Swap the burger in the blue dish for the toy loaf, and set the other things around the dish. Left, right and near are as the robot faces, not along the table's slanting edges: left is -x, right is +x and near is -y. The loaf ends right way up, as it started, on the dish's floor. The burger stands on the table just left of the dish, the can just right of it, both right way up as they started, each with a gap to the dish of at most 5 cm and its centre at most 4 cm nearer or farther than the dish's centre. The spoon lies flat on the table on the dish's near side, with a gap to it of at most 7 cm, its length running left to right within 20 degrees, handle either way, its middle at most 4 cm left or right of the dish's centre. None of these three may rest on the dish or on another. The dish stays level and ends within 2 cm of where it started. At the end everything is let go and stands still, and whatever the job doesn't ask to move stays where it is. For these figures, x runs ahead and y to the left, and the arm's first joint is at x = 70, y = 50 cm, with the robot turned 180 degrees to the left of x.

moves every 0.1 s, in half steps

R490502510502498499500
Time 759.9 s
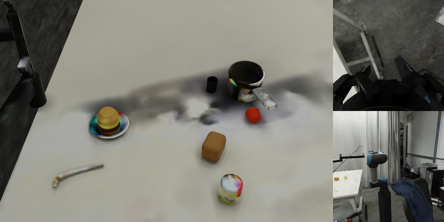C545 R540662266503600499465500406085

R480506520500496497500
R451514549502490496500
R430522570502484493500
R405528593506480491500
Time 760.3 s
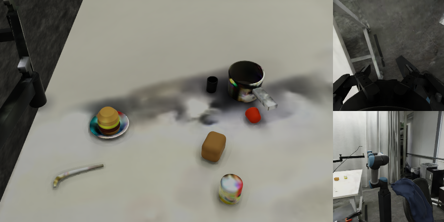C545 R532664275506600500471502404085

R395530603506478488500
R391530608505478486500
R393530604503478488500
R401528598502478489500
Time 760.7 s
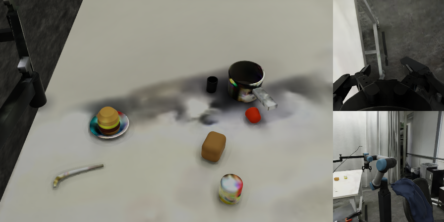C545 R513669294514599505485507401085

R403528594503480490500
R411526591502480489500
R412526590502482489500
R412526593502482489500
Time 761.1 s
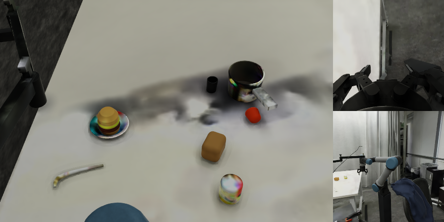C545 R497672311521597509498509400085

R413526595502482489500
R409524602500480487500
R408522608499478486500
R407518619499478486500
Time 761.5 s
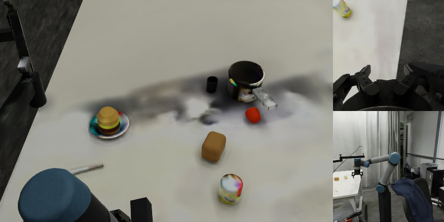C545 R481675330528595513511510401085

R408516624499478486500
R411510631499480486500
R414506632498480487500
R419500635498480487500
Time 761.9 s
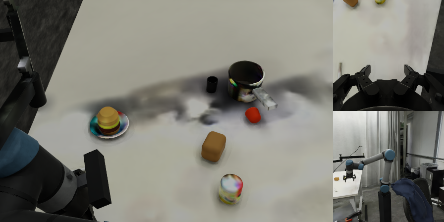C545 R465677354534592517525508404085

R422500636495480486500
R430498634495480486500
R434496632493482488500
R445496611496484491500
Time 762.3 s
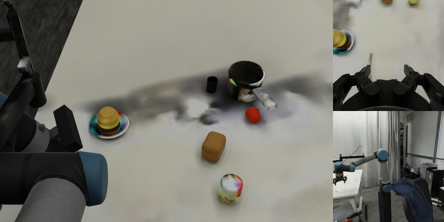C545 R453675378540590519537503407085

R453496595495488494500
R470500560496492495500
R481502542495494496500
R491504514
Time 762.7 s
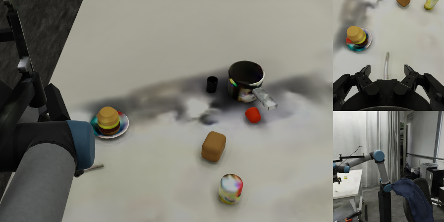C545 R448674389541589519541500409085

R496504505
R499504498
R499504498
R499504498
R500506497
R502504499
hold
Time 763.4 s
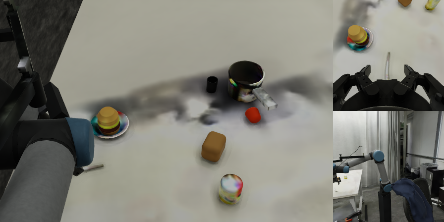C545 R447675389541589519542500409085

hold
hold
hold
R498516501500504500460
R498530501500510500460
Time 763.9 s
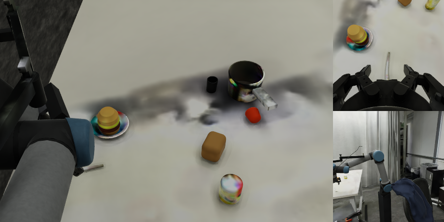C545 R447676389542589518541499409076

R494542499500510500460
R490542497500508500468
R488534497500502500483
R490526497500502500493
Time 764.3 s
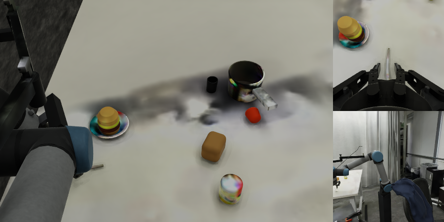C545 R446683389542589516537499407037

R493514498
R496510498
R496506498
R497504500
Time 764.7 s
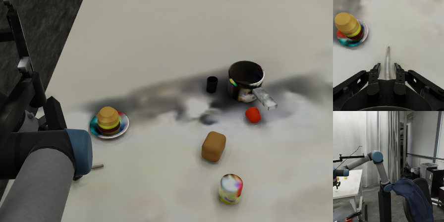C545 R446684389542589516537499407036

hold
hold
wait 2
R499500498501500502464
R500500500500500500464
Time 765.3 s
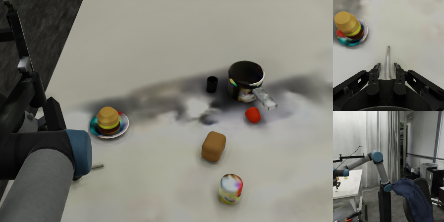C545 R445684389542589516537500407028

R500500500500500500465
R500498500500500500480
R500500500501500502491
R500500500500500500491
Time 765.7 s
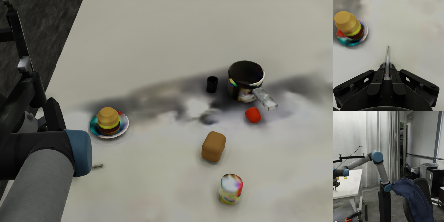C545 R445684389542589516537500407009

R502500499500500500491
hold
hold
hold
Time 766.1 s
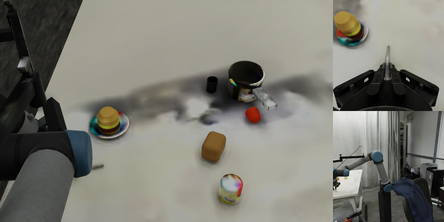C545 R445684389542589516537500407009

hold
R498486501500498500491
R497474502500496500491
R489462518501478502491
R479460533501462504491
R466462558504434505491
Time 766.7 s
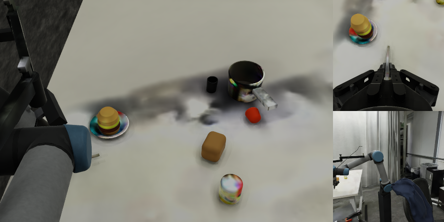C545 R443679392538590522551500414009

R458466571506418505491
R465484581511404502491
R477502577512402499491
R496522565510402497491
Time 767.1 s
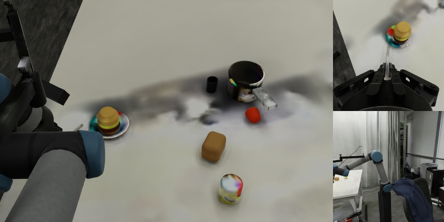C545 R437677406517588544590505456009

R509530556506404498491
R519526536500412503491
R521514522495420506491
R518506507493438508491
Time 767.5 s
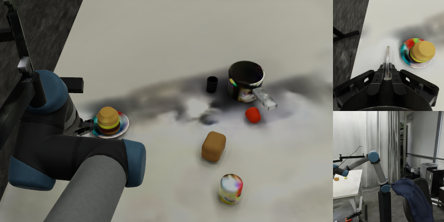C545 R440680412489588546599507509009

R515504504492452506491
R510514503495474504491
R506518505497484502491
R502520503
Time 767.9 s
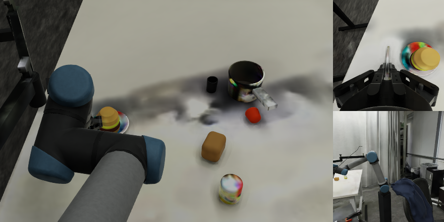C545 R441682412480589541596510526009

R501516502
R501510502
R501508502
R501504502
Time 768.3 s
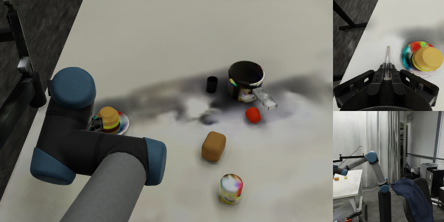C545 R441684412479589540596510527009

hold
hold
hold
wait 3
R501500502500500500518
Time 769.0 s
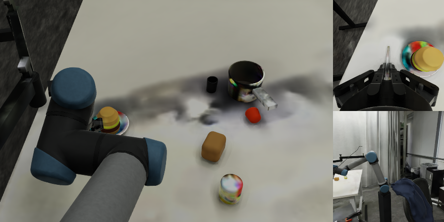C545 R441684412479589540596510527009

R500500500500500500518
R505488494500500500518
R510478487500498500509
R538464467500490497500
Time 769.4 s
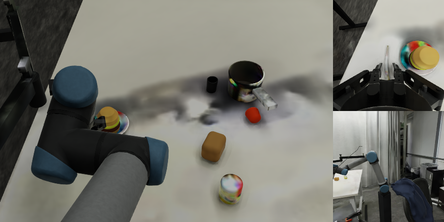C545 R443682411479589540596510528027

R560458450500482497500
R593452428499474496500
R611452418499468496500
R624454412501464494500
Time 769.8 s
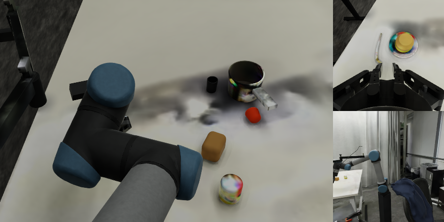C545 R460675399475590535590508543027

R625458414502462496500
R628464417502462496540
R632466419503460498540
R636472428505460496540
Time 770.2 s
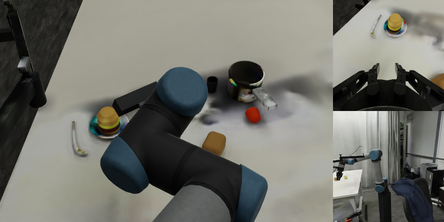C545 R484669384469590529577506563047

R638474434506460498531
R643482444508458497519
R646488451507456500507
R647502466506456498500
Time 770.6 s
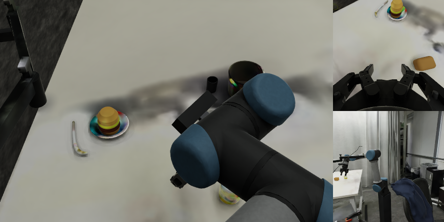C545 R509667374463590524558502582072

R642508476504458499500
R622514486504464499500
R602512494503468500500
R566510498501480502500
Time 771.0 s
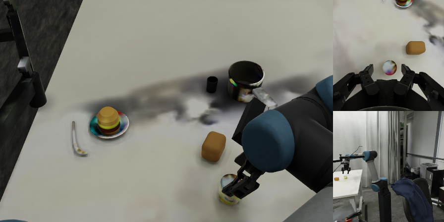C545 R531669372458589517539500592072

R544506499500486500500
R516502498
R507500500
hold
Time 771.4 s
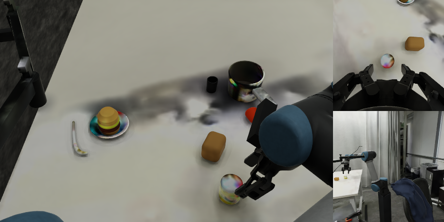C545 R535670372458589515535500594072

hold
R491512502
R484524505
R472546509
R467554512
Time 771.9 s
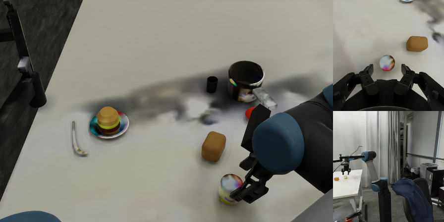C545 R532675373457589515535501594072

R470548510
R479532506
R490514503
R493506500
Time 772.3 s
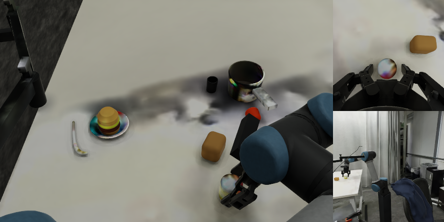C545 R529681374458589515535500594072

R496500501
R496500501
R496498501
R496498501
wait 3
R500498500500500500460
R500498500500500500460
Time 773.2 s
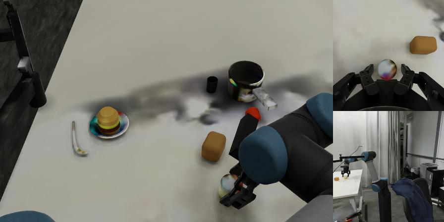C545 R529681374457589515535501594063

R500498500500500500460
R500498500500500500460
R500500500500500500460
R500500500500500500460
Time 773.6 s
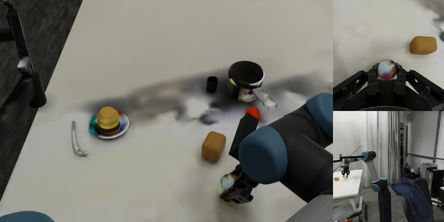C545 R529681374457589515535501594041

R500486500500500500460
R498472501
R490452513502488496490
R479444526501476492490
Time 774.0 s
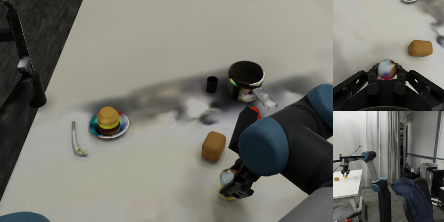C545 R527676375458590514531500595041

R457438549502450486490
R441442564500434483490
R424452579498416484490
R419462583496412485490
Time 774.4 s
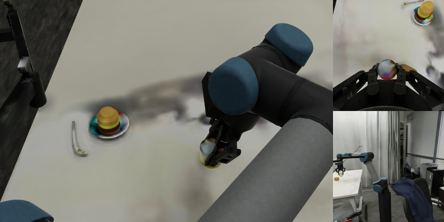C545 R516665387465593498490499599041

R411484581494408492490
R406496575494410495490
R395516560492410499490
R389526548491410502490
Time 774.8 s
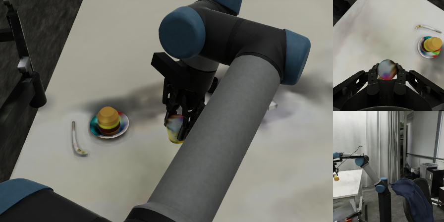C545 R498663399475594477438503578041

R382542528490412507490
R380548517489414508490
R390552502490424510490
R399550498489432508490
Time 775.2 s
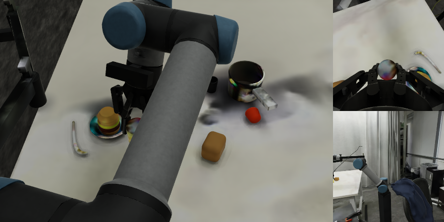C545 R477670402487591461407502537041

R428550494490452507490
R446552495492466506490
R478544497495484504490
R490538500497492502490
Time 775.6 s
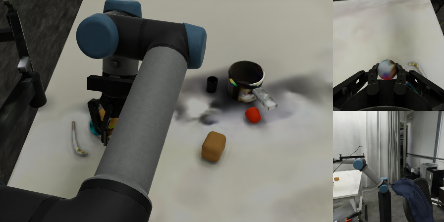C545 R468677401492589456402500518041

R501528502
R500524500
R500518500
R500514500
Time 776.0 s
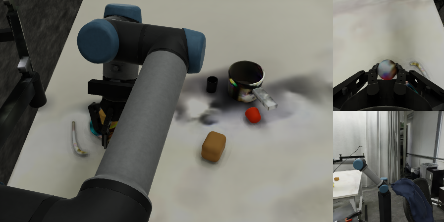C545 R468679401492589456402500518041

R501508502
R500508500
R500508500
R500506500
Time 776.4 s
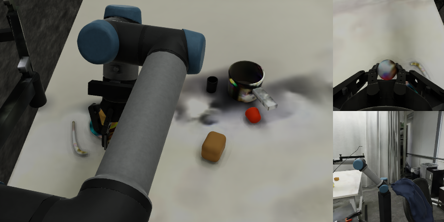C545 R468680401492589455402500518041

R501504502
hold
hold
hold
hold
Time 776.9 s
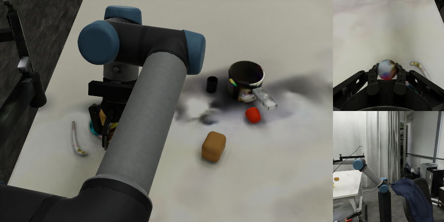C545 R468681401492589455402500518041

R500500500500500500532
R500500500500500500532
R501488504500500500532
R503478510500500500524
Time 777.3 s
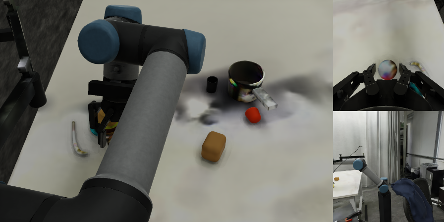C545 R468680401492589455402500518066

R502456523502504499512
R502444529503506498500
R490438540512522493500
R481444544518534491500
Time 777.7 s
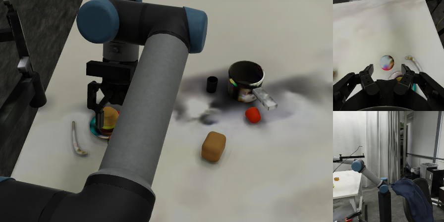C545 R468670407491591460403502525072

R474464559524550489500
R474474569526556488500
R477490570524554489500
R480494560521546492500
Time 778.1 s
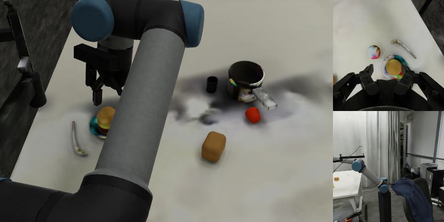C545 R464667419487597477417502555072

R487498540514530495508
R491498524509520498508
R494494509504508499508
R495496504
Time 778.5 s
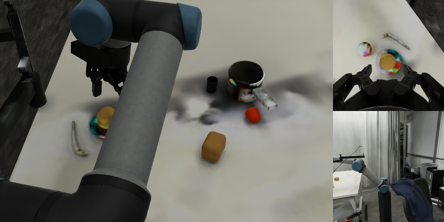C545 R463668424487598484423500564080

R499494498
R499494498
R499494498
R499494498
R500496500
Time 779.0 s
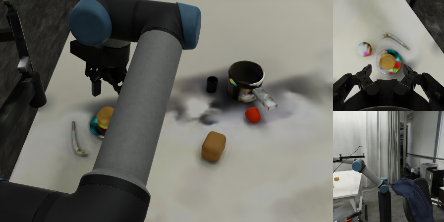C545 R462668424487598484423500564080

hold
hold
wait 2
R498514497
R495530494
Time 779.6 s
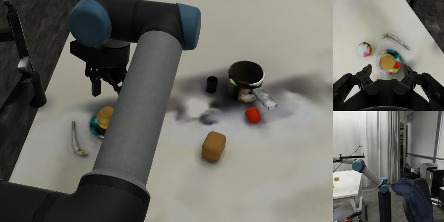C545 R462669423487598484424500564080

R492554489
R490564487
R490556490
R492538493
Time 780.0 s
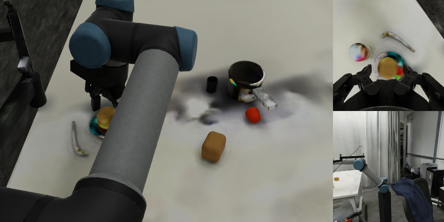C545 R461679421487598484424500564080

R496516498
R499506498
hold
hold
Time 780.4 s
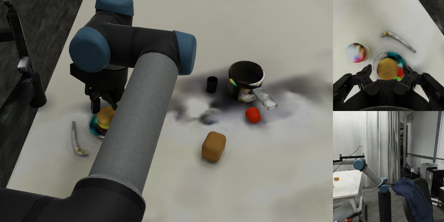C545 R461680421487598484424500564080

R500500500500500500460
R500500500500500500460
R500498500500500500460
R500498500500500500460
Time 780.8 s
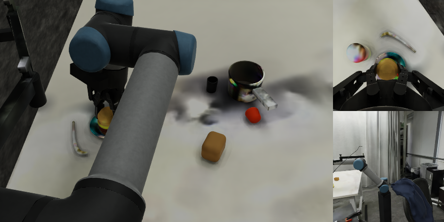C545 R461680421487598484424500564048

R500500500500500500460
R500500500500500500460
R498486501500502500460
R498472501500502500460
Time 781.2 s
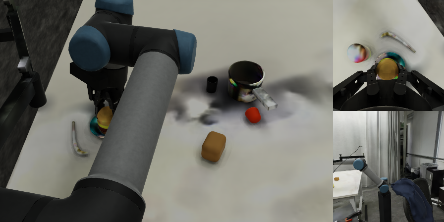C545 R461679421487598484424500565046

R495460514500514500490
R492462523502526499490
R484472549502556496490
R477484567502578496490
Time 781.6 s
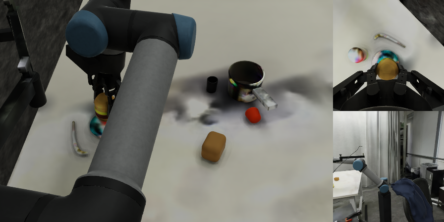C545 R459671427485598489440500580046

R472496583500600497490
R472504586501606502490
R475514574500594503490
R481522562499580506490
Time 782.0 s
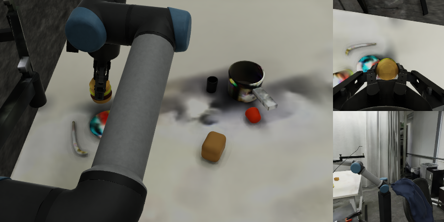C545 R454671440481598500497499600046

R487538540498552504490
R493548528498536504490
R496550511498514501490
R498544507
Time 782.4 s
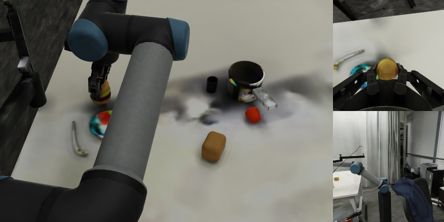C545 R453677445480598504518500598046

R498532501
R501520502
R500514500
R500510500
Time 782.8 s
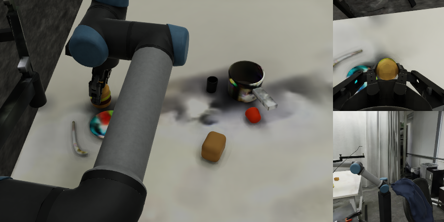C545 R453680445480598504518500598046

R500508500
R500506500
R501504502
R500504500
hold
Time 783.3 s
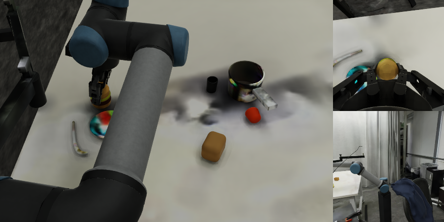C545 R453680445480598504518500598046

R500504500
hold
hold
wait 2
R500502500500500500534
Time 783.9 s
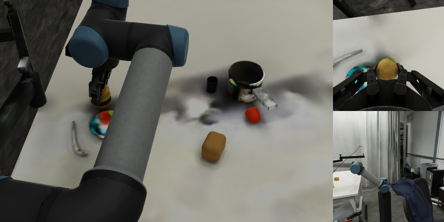C545 R453680445480598504518500598046

R500502500500500500534
R504488499500500500534
R509472498500498500527
R524458492500492500514
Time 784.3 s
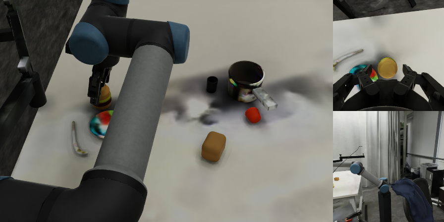C545 R453677445480598503517500598079

R540456487502484499500
R576466471502464496500
R603474458504448492500
R627480440504434492500
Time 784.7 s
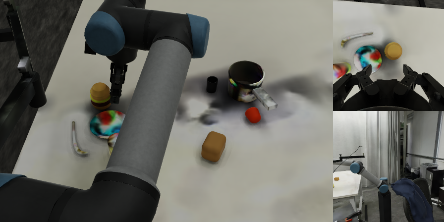C545 R467673439482598500494499600080

R634482432504430492500
R635486424502428496492
R633488421502426496492
R631490418500428497492
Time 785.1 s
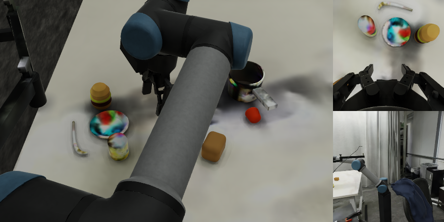C545 R491672426486599493450499587072

R628492414500428497500
R625492414499432498500
R624490415499434498500
R605490430500444500500
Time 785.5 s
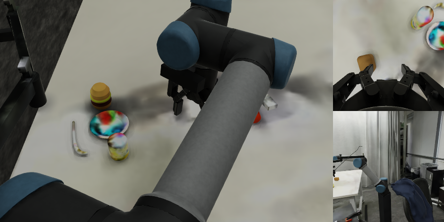C545 R513672412491599488419500559072

R587490440500452500500
R555492459500468500500
R538492471500480500500
R516492485500492500500
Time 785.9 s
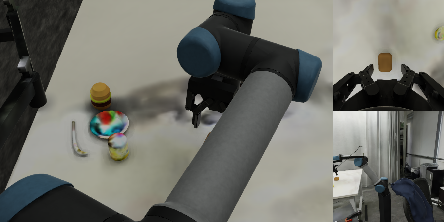C545 R523672405493599485409500542072

R510492493
R502492496
R500492497
R500492497
R500492497
R502494499
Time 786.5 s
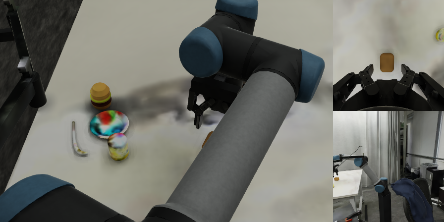C545 R524671404493599485409500541072

R500496500
hold
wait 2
R500512497
R500524493
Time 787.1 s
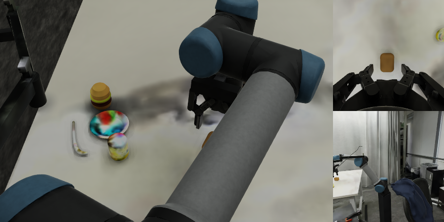C545 R524672404494599486409500541072

R498542491500502500500
R496552491
R497546492
R498534494
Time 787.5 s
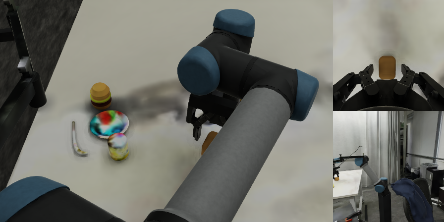C545 R523680403493599486409500542072

R500514497
R500508500
hold
hold
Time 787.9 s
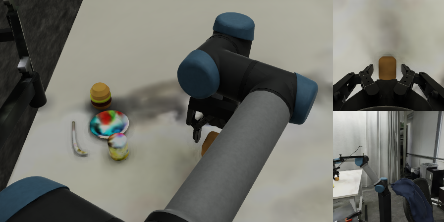C545 R523681402494599486409500542072

R500502500500500500460
R500502500500500500460
R500500500500500500460
R500500500500500500460
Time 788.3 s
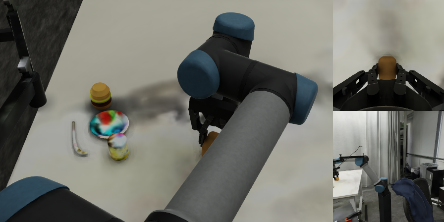C545 R523681402494599486409500542041

R500500500500500500460
R500500500500500500460
R500488500500500500460
R498476501
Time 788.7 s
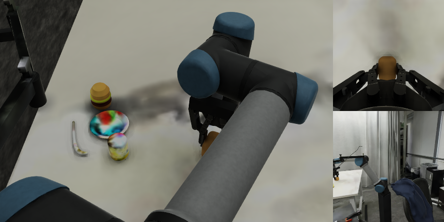C545 R523680402493599486409500542041

R486464508
R474460515
R438466531500498500490
R413474545
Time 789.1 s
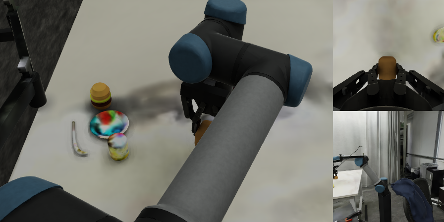C545 R517673406494599486409500541041

R384486559498496501490
R372490563498494501490
R360496560498494501490
R358498554500494500490
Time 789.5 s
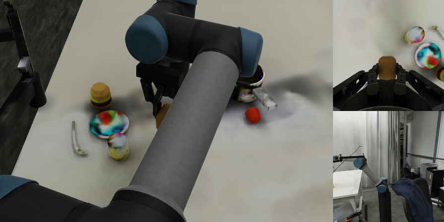C545 R494670416494599485408500538041

R358506544
R357512536500494500490
R372522526
R388526521
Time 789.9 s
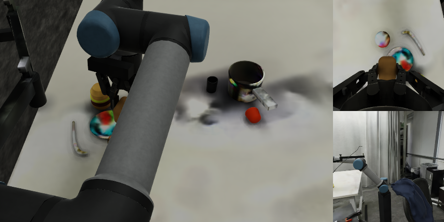C545 R470671422495599486407500536041

R424534515498498501490
R447538509
R475540504
R487536502
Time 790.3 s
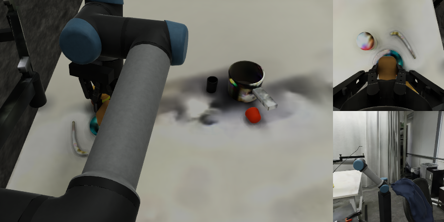C545 R461676423494599485406500535041

R496528501
R496518501
R496514501
R496510501
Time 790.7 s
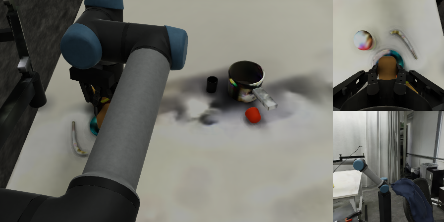C545 R461679423494599485406500535041

R497508500
R497508500
R498506501
R497506502
R498504501
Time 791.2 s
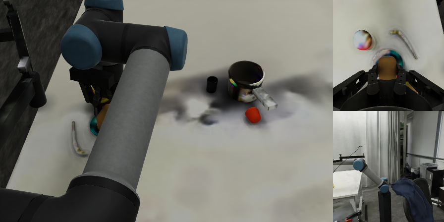C545 R461679423494599485406500535041

hold
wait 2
R500502500500500500531
R500502500500500500531
R501488502500500500531
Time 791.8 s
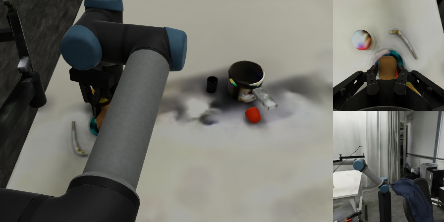C545 R461679423494599485406500535054

R501474504500500500524
R502442506500500500512
R502420509
R503408508
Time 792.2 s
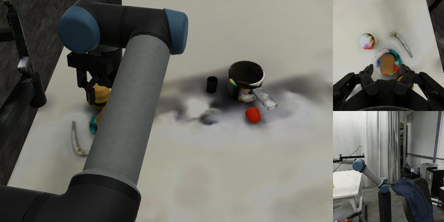C545 R461669424494599485406500535072

R502414506
R502440503502500499513
R501460502502500499513
R501484502500500500512
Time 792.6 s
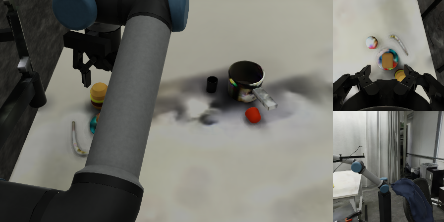C545 R461659425495599485406500535085

R501490502
hold
hold
hold
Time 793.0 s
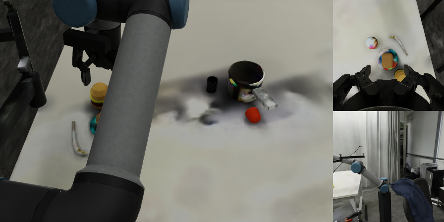C545 R461658425494599485406500535085

hold
hold
hold
hold
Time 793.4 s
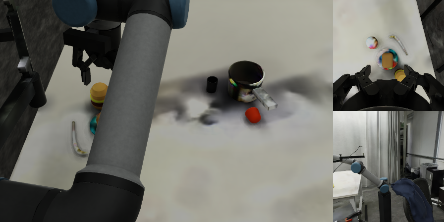C545 R461658425494599485406500535085

hold
hold
hold
hold
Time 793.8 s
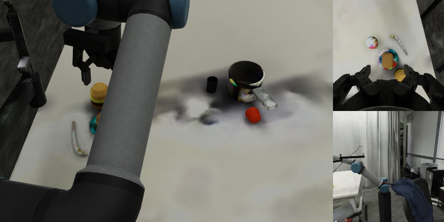C545 R461658425494599485406500535085

hold
hold
hold
hold
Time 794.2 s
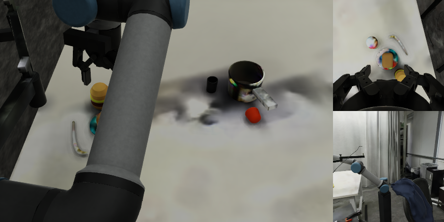C545 R461658425494599485406500535085

done
